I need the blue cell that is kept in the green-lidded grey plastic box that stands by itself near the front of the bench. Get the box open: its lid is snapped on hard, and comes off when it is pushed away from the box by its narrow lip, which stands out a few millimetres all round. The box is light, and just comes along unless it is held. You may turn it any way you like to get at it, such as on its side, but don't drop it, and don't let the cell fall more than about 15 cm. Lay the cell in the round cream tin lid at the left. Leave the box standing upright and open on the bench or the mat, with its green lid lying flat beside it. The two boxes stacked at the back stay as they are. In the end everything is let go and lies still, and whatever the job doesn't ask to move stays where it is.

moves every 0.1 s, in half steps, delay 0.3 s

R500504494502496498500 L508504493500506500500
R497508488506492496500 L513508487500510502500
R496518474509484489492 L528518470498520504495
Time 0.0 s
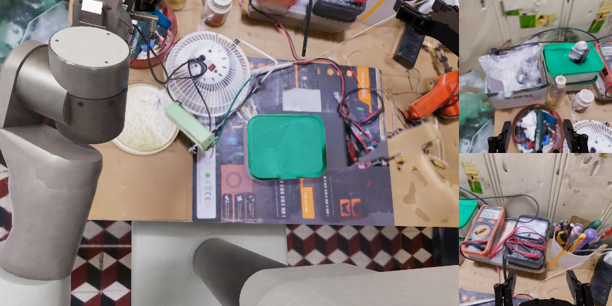C574 R606616335488557581599499515070e623610207 L489617331510557582599499488071e461605203

R495528462513478487492 L543524457496530504495
R495536452513474483488 L547530449494534504492e422444477
R497540450513472483493 L546532447496536504495e423440483
R498528466507482487500 L530524464496524504500
R501532464507484487493 L531524462496524504495
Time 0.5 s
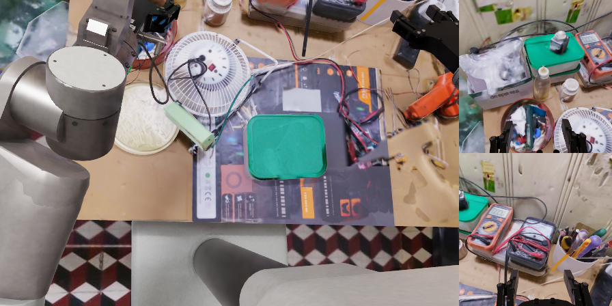C574 R605618331481550585596491527062e630606199 L496620325522557579596500472066e453600200

R493528462513476487493 L545524455496532504500
R500534466505482490495 L532522464496524504500
R502530466507484487492 L530522464496522504500
R495526462515476485493 L541526455498530504500
R498530466507482489500 L532522464498524504500
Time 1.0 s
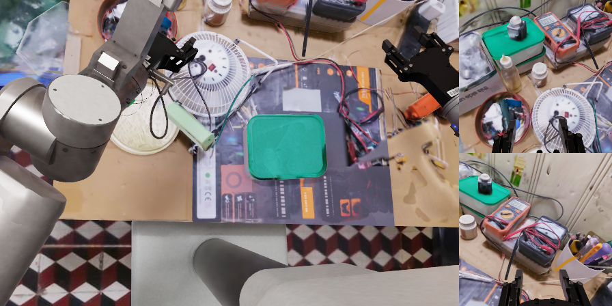C574 R603625322469543585587476543050e640597186 L506626314540561568585502448058e440589198

R502532468507484487493 L530524464496524504492
R495526462513476485493 L541526457496530504492
R500528468507484489500 L530520468496522502495
R500528468507484489493 L530520468496522502495
R495526462515476485494 L539526459498530504500
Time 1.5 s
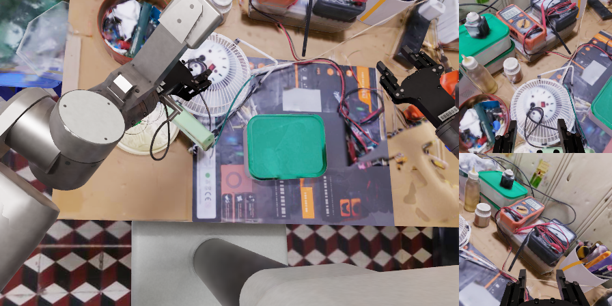C574 R601629314458536583574461554038e646591181 L516631304554563556570503429051e435583200

R500528470509482487500 L530522466498524504500
R500528470507484489493 L528526468498524502500
R491528463513476487494 L538534463498530504500
R496528468507482489500 L526528470496522504500
R498530470507484489500 L526530474496522502500
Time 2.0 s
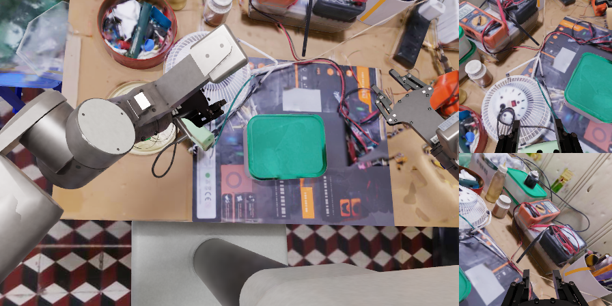C574 R600634307448532579561448560030e650586180 L524636296563565543553504416047e433581204

R494532464515478487500 L532542470498530502500
R498532470509482489500 L526538474498522502500
R498534470507482489500 L526538474498522502500
R494534466513478487500 L534544466496530502500
R496532472509484491500 L526536474496522502500
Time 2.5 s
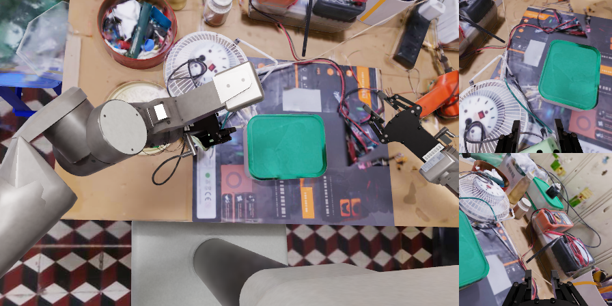C574 R599641298438530573544437564026e653585181 L531645288568568526533503406047e434583210

R496530474509484491500 L523532480498520502500
R496530472513480489500 L524534476498522502500
R498532472511482489500 L524534476498520502500
R499516486506492494500 L515518489498512500500
R497514488504492496500 L510510493498506500500
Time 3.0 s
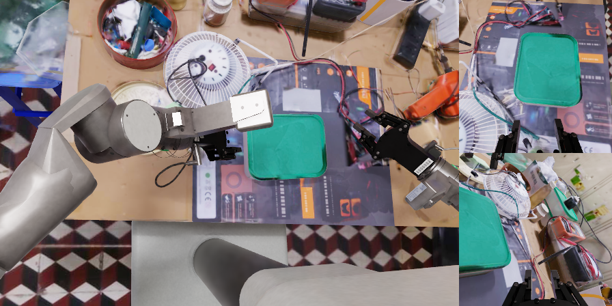C574 R597649291429529564526426562026e654585183 L538655281571570509512501401047e437587215

R495516484506488496500 L506508498500506500500
R497518484506490494500 L508508493
R499514488506492494500 L506506496500504500500
R497512488504492496500 L506506494
R497510490502494498500 L504504496500504500500
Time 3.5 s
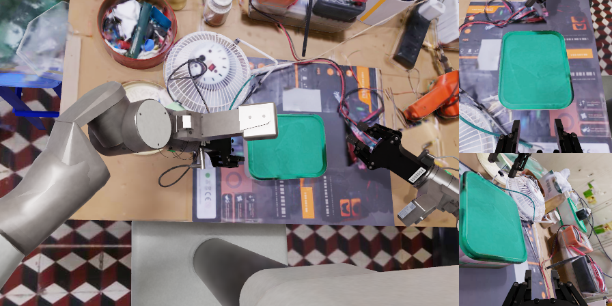C574 R596653287425530559516421560026e653587184 L540658279571570504505500400047e439589218

R497508492504494498500 L502502498
R499510490504494498500
R499510490504494498500e513494511
R498506494e513494509
R500504498
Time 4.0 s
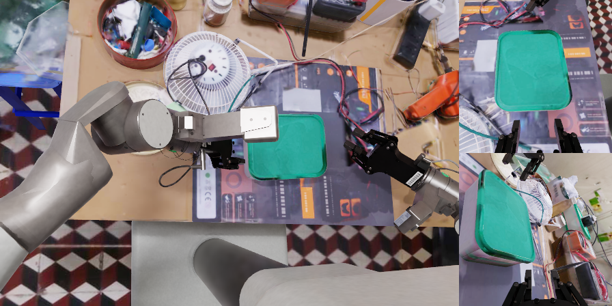C574 R596655284422530556510419557026e654587185 L541659278571570502503500400047e439589218

hold
hold
R494520498500500498490 L502516500501500510500
R488538495500500500490 L504530500499500518500
R482548495498502502484 L512532499499500520500
R482546497498502502489 L510530501499500520500
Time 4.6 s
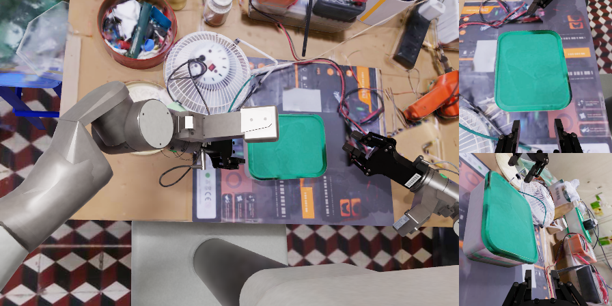C574 R596657283422530554508418557023e654588187 L540660278569573502503501400047e440590219

R484538499500500500494 L510528499499500516500
R486530499e497512518 L508522499499500514500
R484522499e499508516 L508516499499500510500
R486518497 L510510499498500506500
R488514499 L506510500500500506500
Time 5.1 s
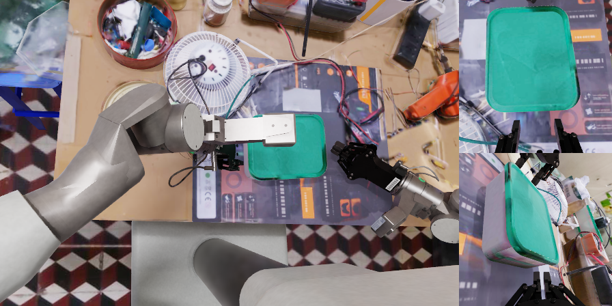C574 R592667282422530555509418557004e650593189 L542668278556583502503500400047e445594224

R488510499 L506510500
R490508499 L506506502500500504500
R488504499 L506504502
R484502501 L510500501
R486500501 L506500500
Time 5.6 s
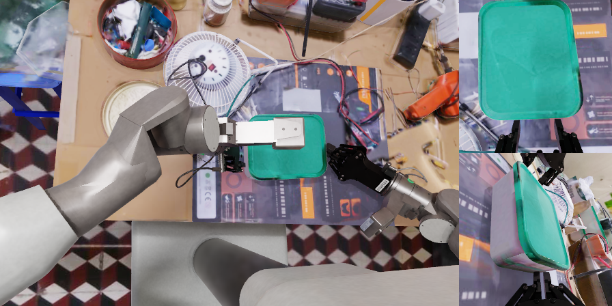C574 R589671282422530554508418557004e649594191 L544670278552585502503500400047e447596226

R490498501
R496500500
hold
hold
R496500498
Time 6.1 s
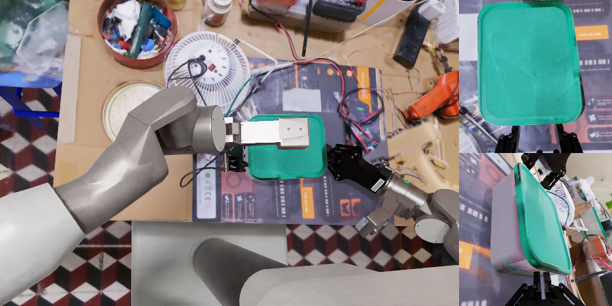C574 R587671282422530555508418557004e648595191 L545670278552586502503500400047e448596227

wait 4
R496500498 L504500502
R494500498 L506500502
R492500495 L508500495
R489498491 L509500489
R486498465 L507500463499500490500
R482498443500494502500 L504498442499500482500
R482500449498494504500 L504498448497502486500
R485500457498494502500 L505496458499502484500
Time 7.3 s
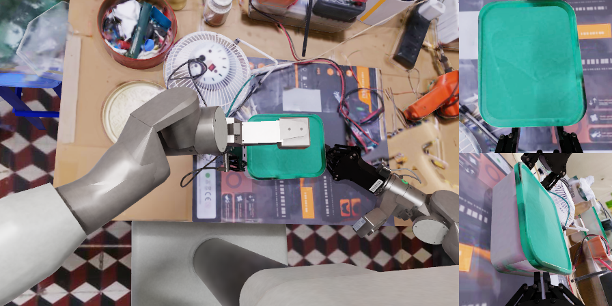C574 R587671281423531556508418556003e648594190 L545671277552585503504502400047e448596225

R485498457 L507494461501502482500
R485498457498494502500 L507494457499500482500
R485498463498494502500 L508492465499500484500
R486498469 L508492471499500486500
R488496479 L509492481499502492500
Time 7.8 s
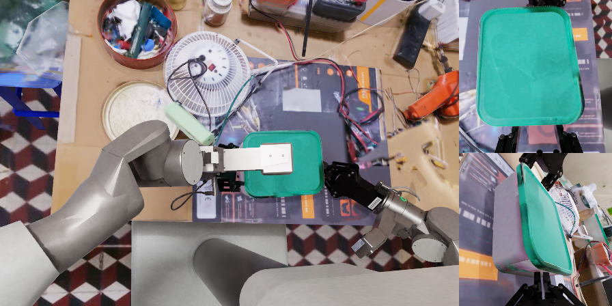C574 R585672271422530554507418556003e648592186 L544672267562579503504501400047e443593216

R491496483 L509492485499502492500
R493496480 L509490483499502488500
R492496478 L507490481499500488500
R493496480 L505492484499500490500
R497496488 L503492488499500492500
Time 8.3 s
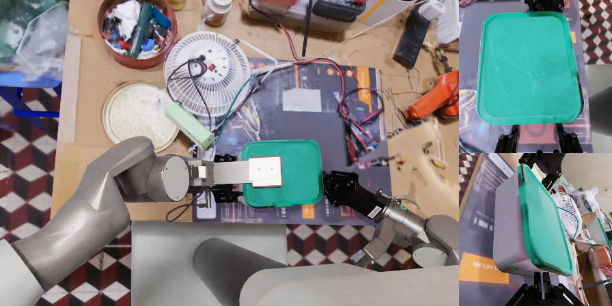C574 R585672267421531553506418557003e649590184 L543672263567574503503501400047e440591212

R500496494 L502490494500500494500
R500496496 L502492498
L504494500
L504496500
L504496500
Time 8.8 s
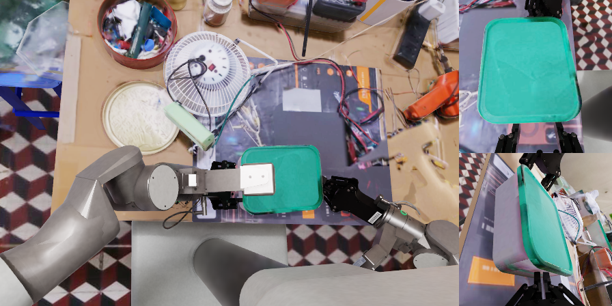C574 R584671265420530552506418557003e649589183 L543671260570572503504500400047e439590210

L502496500
L502496500
hold
hold
R494498500 L506498502
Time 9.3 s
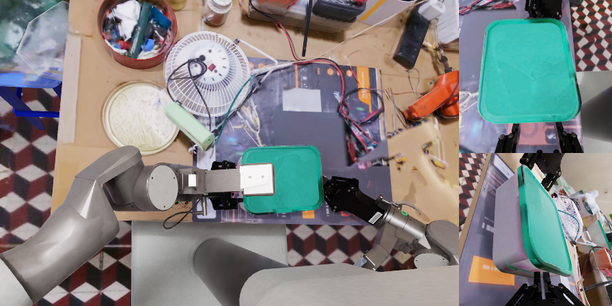C574 R585671265420530552506418557003e650589183 L543671260570571503504500400047e439590210

R488494499 L510498501
R490494501 L510498501
R492494499 L510496501
R492492501500498502508 L510496499
R494488500500498502508 L510496499
R496486502500498502515 L510496499
R496486502500500502512 L510496499
R494484504500496500520 L510496499
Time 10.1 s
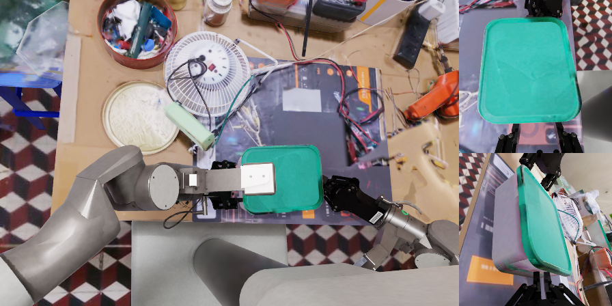C574 R585671265421531552505418557008e650589183 L543671260570572503504500400047e439590210

R492484505500494496515 L510496499
R490482507501490490522 L510496499
R488480507501488486516 L510496499
R490484503499490490511 L510496499
R490490499 L510496497
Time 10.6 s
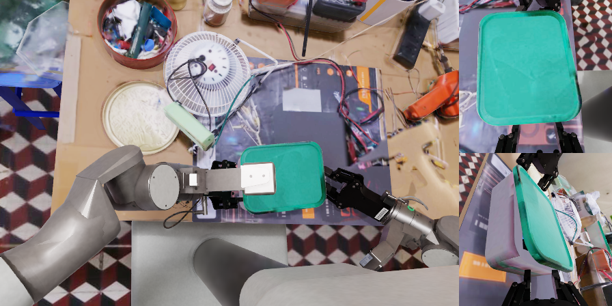C574 R586668267420535550500418557034e652587183 L543671260570572503504500400047e439590210

R494500494500502506489 L508496497
R495506490501506512488 L506496498
R497512488499510516479 L504496498
R497514490497510516485 L502496498
R502510494499506510488 L496496498
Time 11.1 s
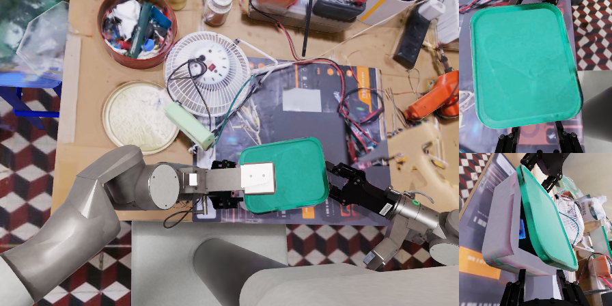C574 R586667267420536548497418557036e653586183 L543671260570572503504500400047e439590210

R508504499500502504495 L490498499
R514502501 L486500501
R518502503 L480504499
R522504504 L478506500
R518504505 L482508499
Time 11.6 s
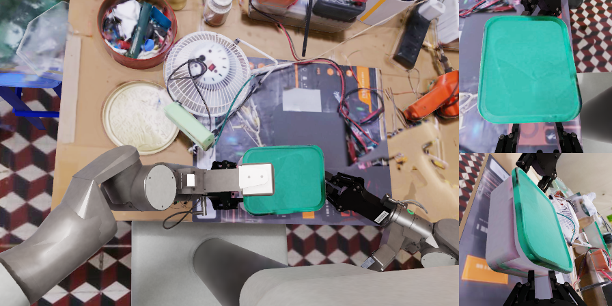C574 R586668265419529551507418557019e651588183 L543670260571570503503500400047e438589210

R512504505 L488508499
R508504505 L492508499
R508504505 L492508499
R508504505 L492508499
R508504505 L492506499
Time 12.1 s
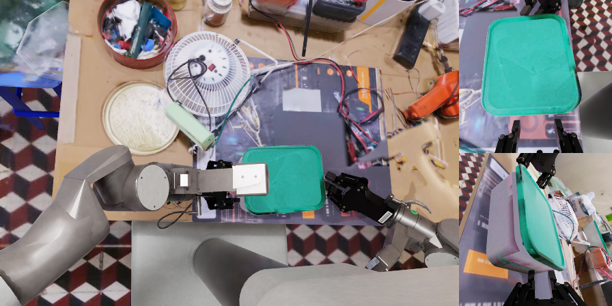C574 R588668265419529551507418557018e652587183 L541669260571570503503500400047e437588210

R506502504 L494506500
R504502504 L496504500
hold
hold
hold
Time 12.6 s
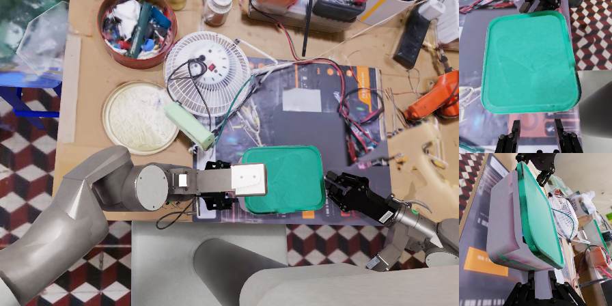C574 R588668265420530551506418557018e652587183 L540670260571571503504500400047e437588210

hold
R500498500500496494500
R500496500499492490500
R502486498501484482500
R502484496500476474500
R502478498502474472500
R500478500502474472500
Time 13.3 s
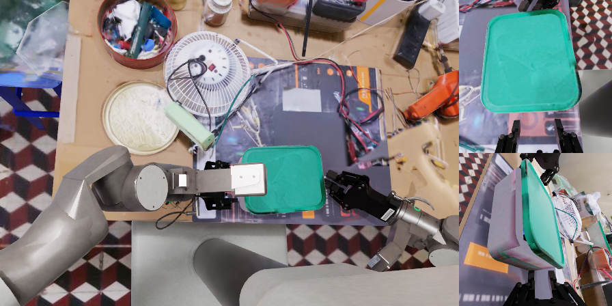C574 R589668265419537547496418558018e655585184 L540670260571571503504500400047e437588210

R500480498500474472500
R500478498502472472500
R500478498502472472500
R500478498500472470500
R498478500502474470500
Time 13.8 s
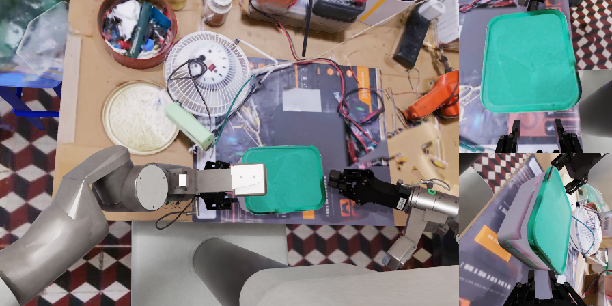C574 R590664265423558528462424553018e663578188 L540670260571571503504500400047e437588210

R498476504504474472500
R494480502502472472500
R492484503500472472500
R484488505502472474500
R482494507502472474500
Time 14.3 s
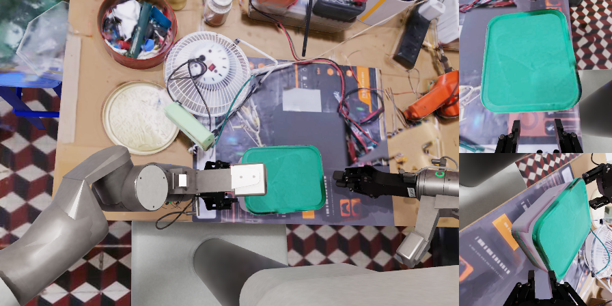C574 R591661264436576513434437542018e668574195 L540670260571571503504500400047e437588210

R478494508502472474500
R475492510502472474500
R472492508502472474500
R473492510502472474500
R472494508502472476500e473534572
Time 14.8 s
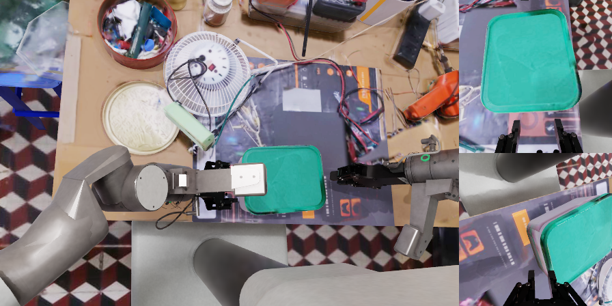C574 R589661264460592498410462522018e667580208 L540670260571571503504500400047e437588210

R473494510502472476500e482516589
R483496509503480480500
R485494509503486488500
R494498504502492494500
R500500504e506486524
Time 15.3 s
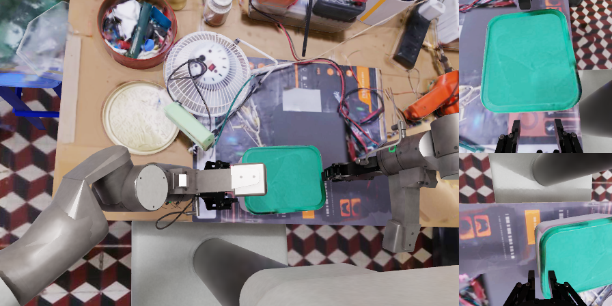C574 R586660264482598492402482503018e662587222 L540670260571571503504500400047e437588210

Re503492512
hold
hold
hold
hold
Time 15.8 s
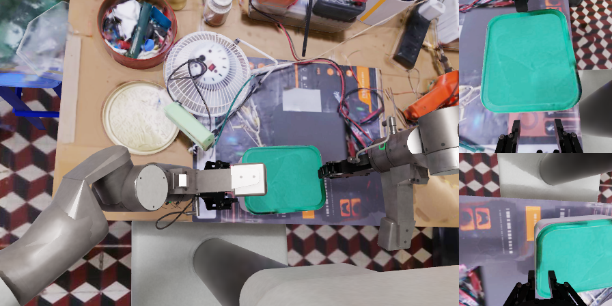C574 R584660265487599493401486498018e662585231 L540670260571571503504500400047e437588210

R500508498
R500516500
R502518500
R498516498e508482522
R498514496e510478527
R506514504
R504510506
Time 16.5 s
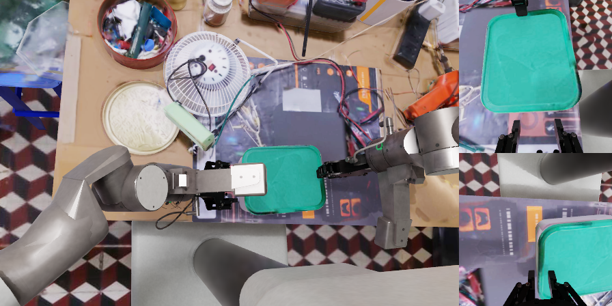C574 R584663265486599492401486498018e662585231 L540670260571571503504500400047e437588210

R500506502502498500489
R498504502502498500489e503486518
R498504500500498500486e506482522
R502502502500500500491
R502500502502500500492
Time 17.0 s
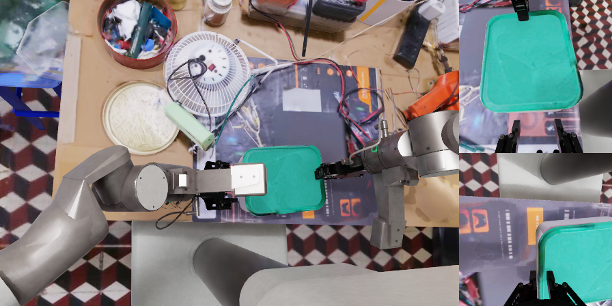C574 R584665265486599493401486498012e663582235 L540670260571571503504500400047e437588210

R502500500500500500492
hold
hold
hold
hold
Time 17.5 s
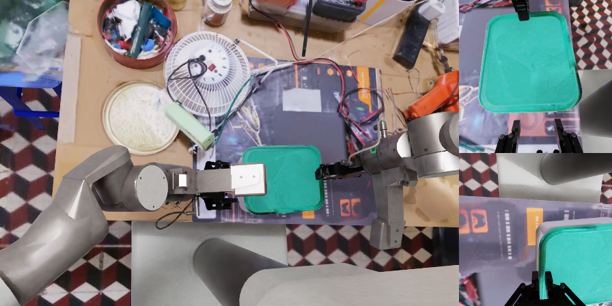C574 R584665265486599493401486497009e664580237 L540670260571571503504500400047e437588210

R500492500
R500484500
R510472501 L500496500500496500500
R522462504502500500492 L500490500500492502500
R549472509e538442495 L500482500498482502500
R565484510504500500492e543430485 L500476502498476504500
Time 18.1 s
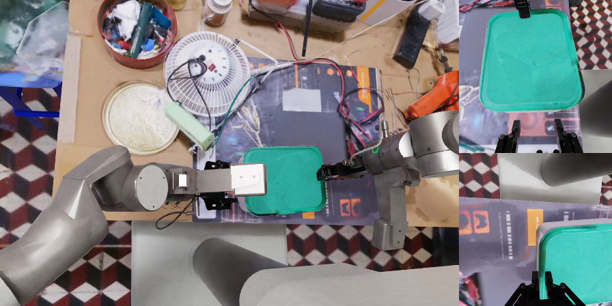C574 R585663264486599492401486497009e666578236 L540670260571571503504500400047e437587209

R569492507 L500478498498480504500
R567496505504500498492 L502474498500480502495
R571498505504500500492 L500474500500476502495
R579500505 L502474496498474504500
R550500503 L502484496498484502500
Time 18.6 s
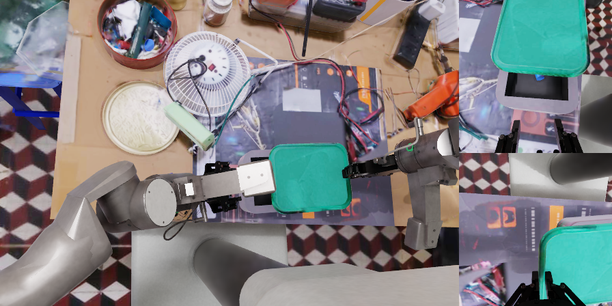C574 R597659266486599494401486497009e672567234 L540666261567573514520500402046e436586205

R550500503504502498492 L506482496498486502500
R558500504 L504480502498480504500
R580502502502500498492 L510474499496478504500
R552500504 L508482497498486502500
R552506502502502500492 L520488499496490506500
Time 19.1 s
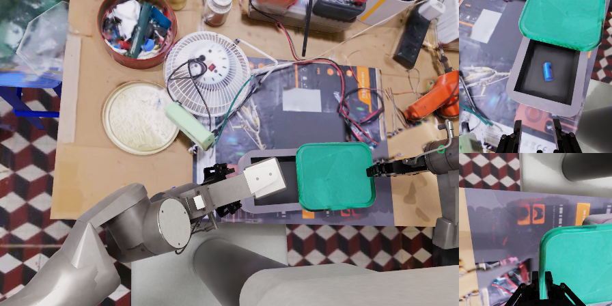C574 R612659267486599497401486496009e677556227 L539661261560576525537500407042e437586200

R558512504 L526494500491488515500
R568514501502500498492 L534486502491490513500
R546536499 L544488505489492517493
R530554498 L550496505488494523493
R518548497 L551494507491498515495
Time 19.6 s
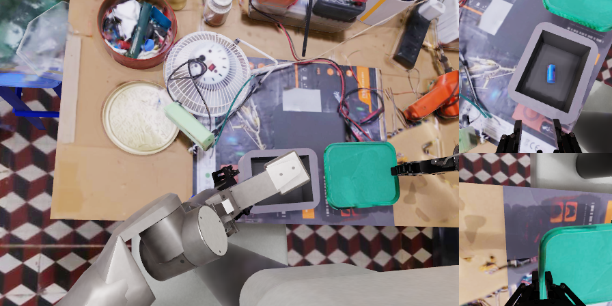C574 R627661268485599499401485496009e680548223 L542659260549583527549500413042e444592198

R506540498 L536498505489498519500e511502690
R500538500 L525502508490498527500e524492699
R496538498 L521506507488500531500e548498673
R496530498 L519508507488500533500e560500646
R496520498 L511506507492502529500e552496615
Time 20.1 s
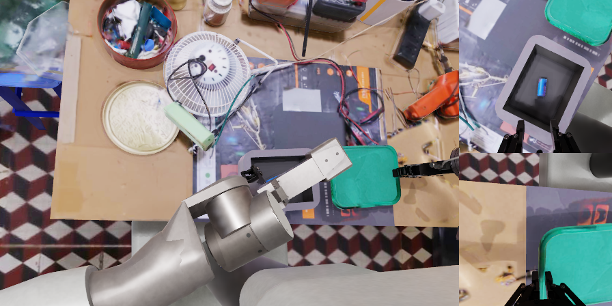C574 R634671268486599499401486496008e679551224 L552658260540589522554496416035e455602213

R496514500 L511504509496502522495e550496587
R494512500 L515500511499500516495e542496563
R494514500 L517500507497500510500
R494514498 L516500505497500508500
R496512500 L511500509499498508500e523446603
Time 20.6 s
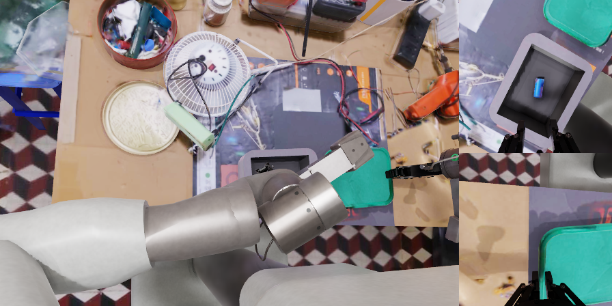C574 R634677268486599499401486496008e678555225 L556659260523596514555499417031e464600239

R496510500 L505500514503500508500e519454577
R496508500 L503500510
R494506498
R494502500 Le503492512
R494502500 Le503492512
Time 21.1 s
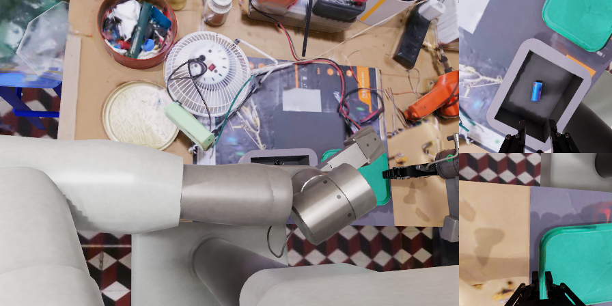C574 R634679268486599499401486496008e678556226 L559659261518598512556500417031e469594254

R494500500
R494500500
hold
hold
hold
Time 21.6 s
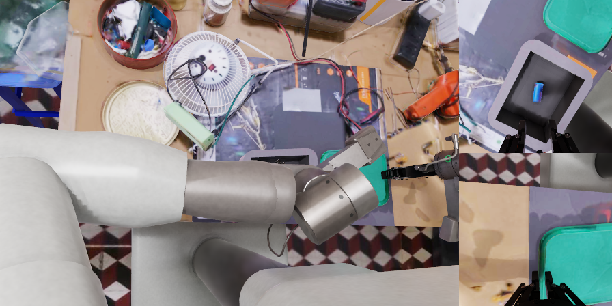C574 R634680268486599499401486496008e678557226 L559659261517598512556501417031e470592257

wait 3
R500500500502502500509 L508508503496508504500
R500498500 L517514509495518508500
R502496500500500500514 L523524518495524512500e550466553
R504496500498500498510 L525532520495528514500e560458560
R504480502500500498509 L514546523499520510500
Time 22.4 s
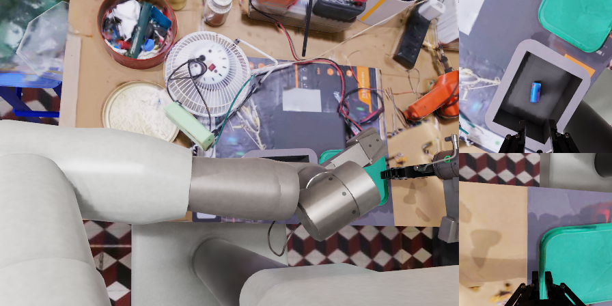C574 R633680268486599500401486496009e678556225 L561660261515598509551500414031e473591259

R502464504 L505560514500508506500
R510442505502500500506 L496562498e516498505
R517430509502500500505 L497552492e515488513
R517444509 L496532506
R515444511502500498509 L496520504
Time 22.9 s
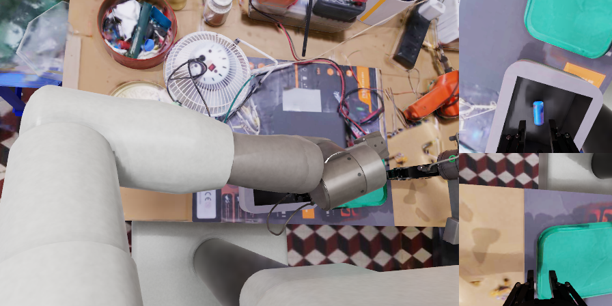C574 R633674267486599499401486496022e679553224 L565672263510599503539499408031e482588265

R517440509500500500508 L500514500e507484514
R521438513502500500506 L500514498e509482517
R519450511 L496508504
R513460509502502498506 L496506504502500500490
R509466507502502498506 L500502502502500500490
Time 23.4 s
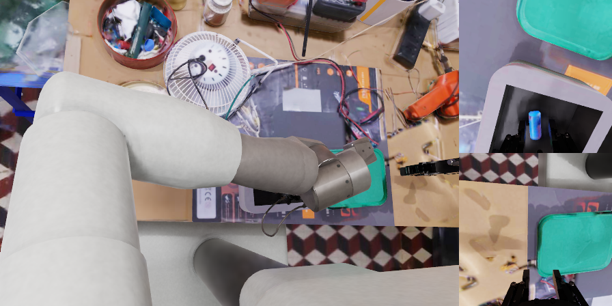C574 R636659269486599499401485496033e680543220 L565678263510599503539499408031e484586267

R508472505 L498502500500500500493e505486510
R510476505 Le507484512
R508480505 L498500504
R506482504
R506484504
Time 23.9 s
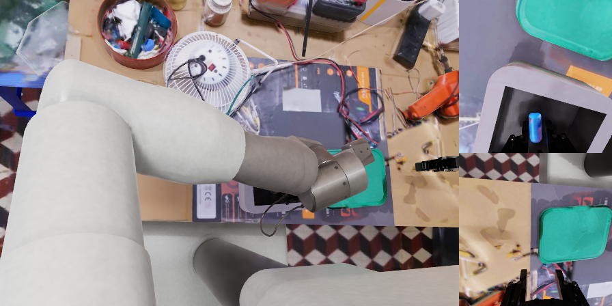C574 R638652270486599499401486496039e680537218 L565679263510599504539500408021e485584269

R506484504
R504486504
R504490502 L500502500500500500488
R504494502 L500504500500500500488
R502496502 L500502500500500500492e505490508
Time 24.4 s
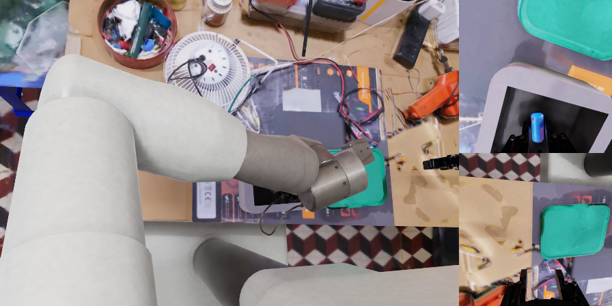C574 R639648270486599499401486496039e680535217 L565678264510599504539500408021e486583270

L500502500500500500494e505492508
L498502500500500500494
L498502500500500500494
hold
hold
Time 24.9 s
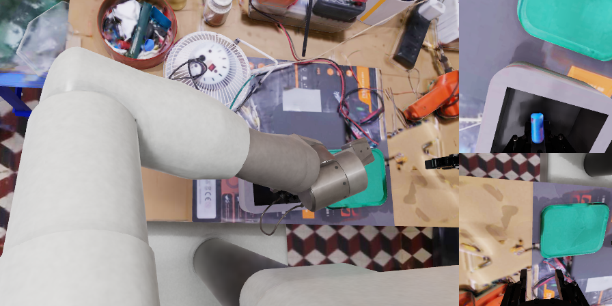C574 R639648271486599500401486496039e680535216 L565679264510599504539500408015e486582271

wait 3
L500486500
L500470500
L502438502
L504412504
L488412507
L470422506504500498490
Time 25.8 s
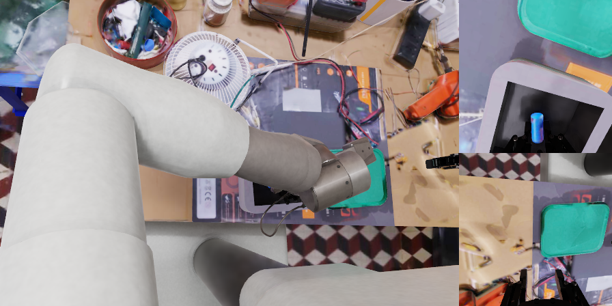C574 R639647271486599500401486496039e680534216 L564674263509600503539500408015e484579272

L446450506504496498490e447446518
L438470504502496496490e436450508
L424482507502496498490
L424484503
L426486499502496498490
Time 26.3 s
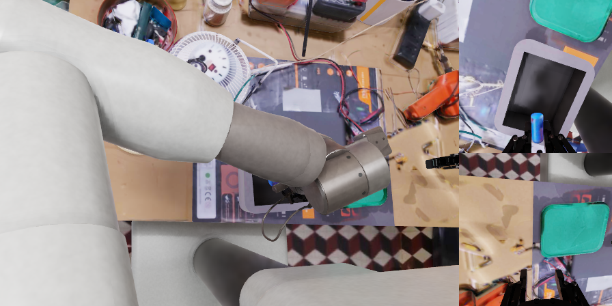C574 R639647271486599500401486496039e680534216 L555658264511599505541500409015e474570274

L426486499502494500490
L452490497
L454490501500498498490
L442488500500498496490
L424486501500494500490
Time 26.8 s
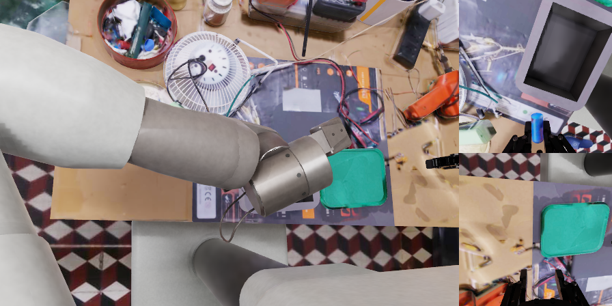C574 R639647271486599500401486496039e680534216 L538656265511599507545501411015e456564269

L450490499
L455496509502496498490
L443500518502496498490
L431502521500494500490e449462455
L440508534502492498490
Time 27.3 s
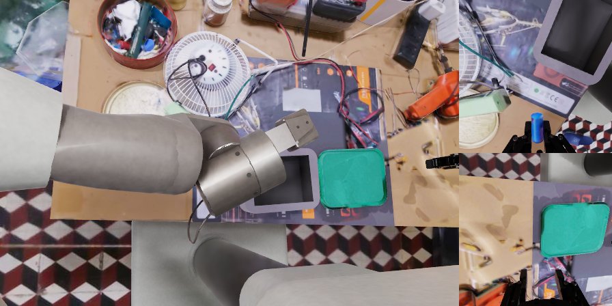C574 R639647271486599500401486496039e680534216 L525654266514599508548500412015e443558261

L445514546502492498490
L443520552502490498490
L464512535502494500490
L464514533502494500490
L461516541502494498490
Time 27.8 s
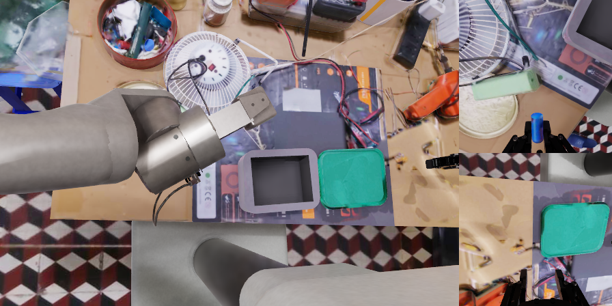C574 R639647271486599500401486496039e680534216 L511657274515598509553500415015e434552253

L444522554502490498490
L464512537502494500490
L464518535502494500490
L465528541502494498490
L457530543502494500490
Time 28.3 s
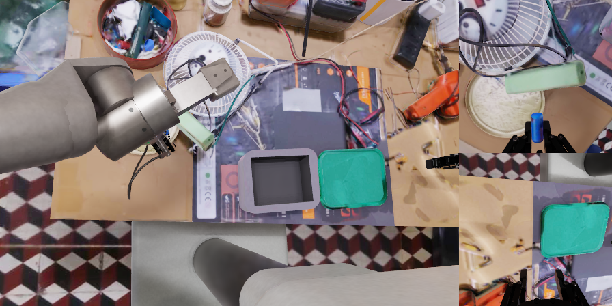C574 R639647271486599500401486496039e680534216 L501661284516598511557500418015e431550249

L474538526
L491544513
L496542506
L498532504
L500526504
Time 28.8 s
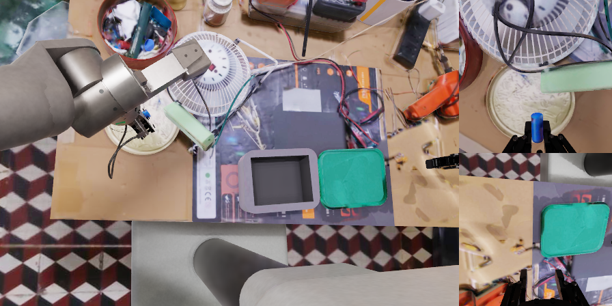C574 R639647271486599500401486496039e680534216 L494668291516598513560501420015e431551249

L502522502
L502520500
L504516500
L504516500
L504512502e502514498
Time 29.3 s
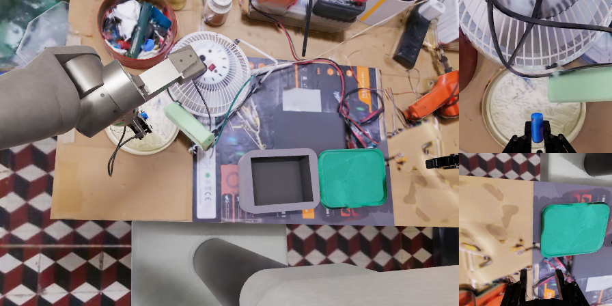C574 R639647271486599500401486496039e680534216 L493676292516598513560501420015e434555252

L502512500e502512496
L504510500
L502506502
L506500502
L506498502
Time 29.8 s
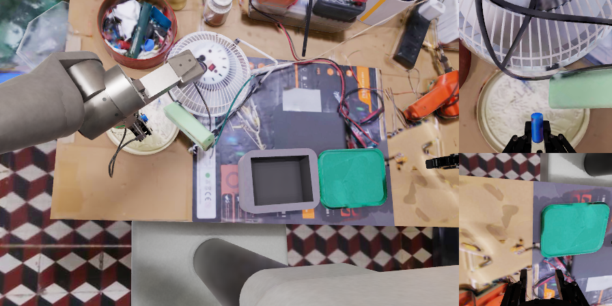C574 R639647271486599500401486496039e680534216 L493679292516598512560500420015e435557252

L506498502
L504498502
L504498502
L504498502
L504498502
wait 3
L500500502500498500508
L500498502
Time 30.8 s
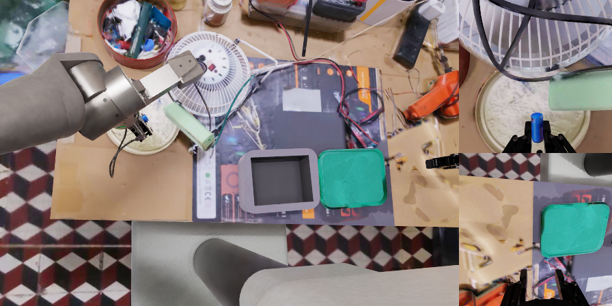C574 R639647271486599500401486496039e680534216 L494679292516598512559500420015e435557253

L500498500500500500514
L500498498500500500508
L498488498500500500509
L496480500
L494458498
L494440496
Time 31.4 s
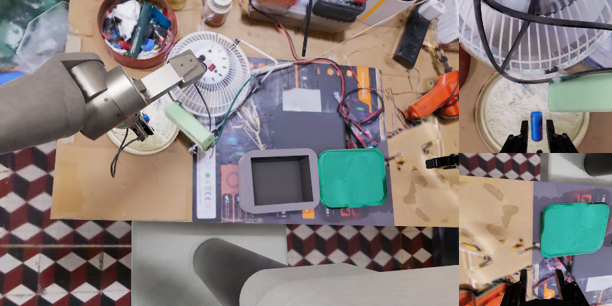C574 R639647271486599500401486496039e680534216 L494679292517598513560500420025e434557252

L489412493
L485394487
L487402489
L489420493
L494456496e486490467
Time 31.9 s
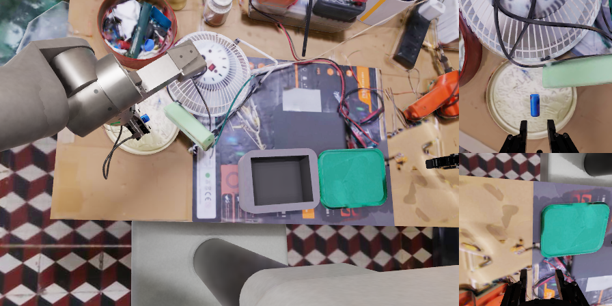C574 R639647271486599500401486496039e680534216 L491662289516598512559500420027e429550246

L498484502e493502482
L500498498
hold
hold
hold
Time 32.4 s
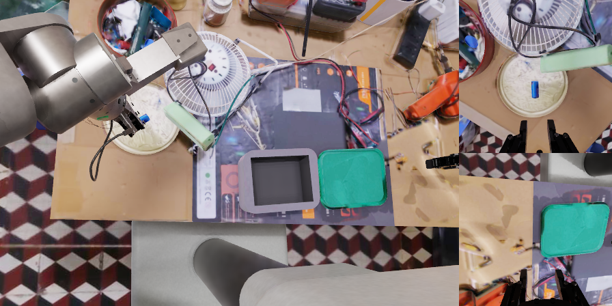C574 R639647271486599500401486496039e680534216 L490652289517598513560501420027e425545238

hold
hold
hold
hold
hold
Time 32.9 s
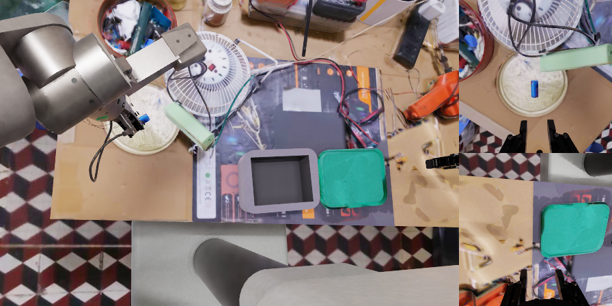C574 R639647271486599500401486496039e680534216 L490652288516598513560501420027e425545238

hold
hold
hold
hold
hold
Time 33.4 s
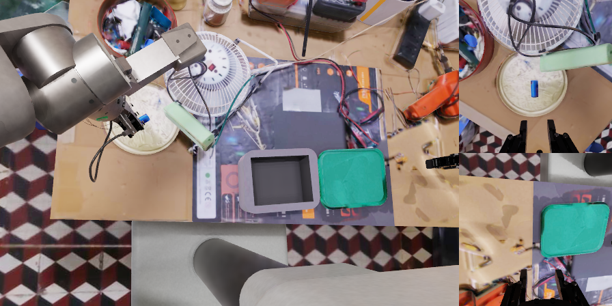C574 R639647271486599500401486496039e680534216 L490652288516598513560500420027e425545238

hold
hold
hold
hold
hold
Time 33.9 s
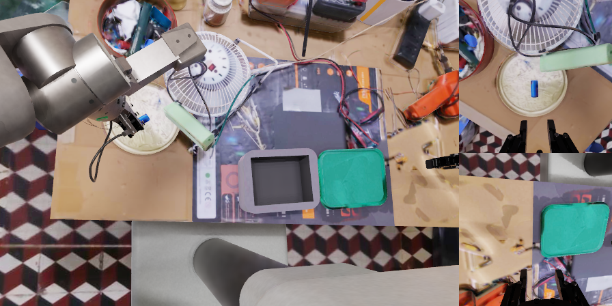C574 R639647271486599500401486496039e680534216 L490652288516598513560500420027e425545238

done
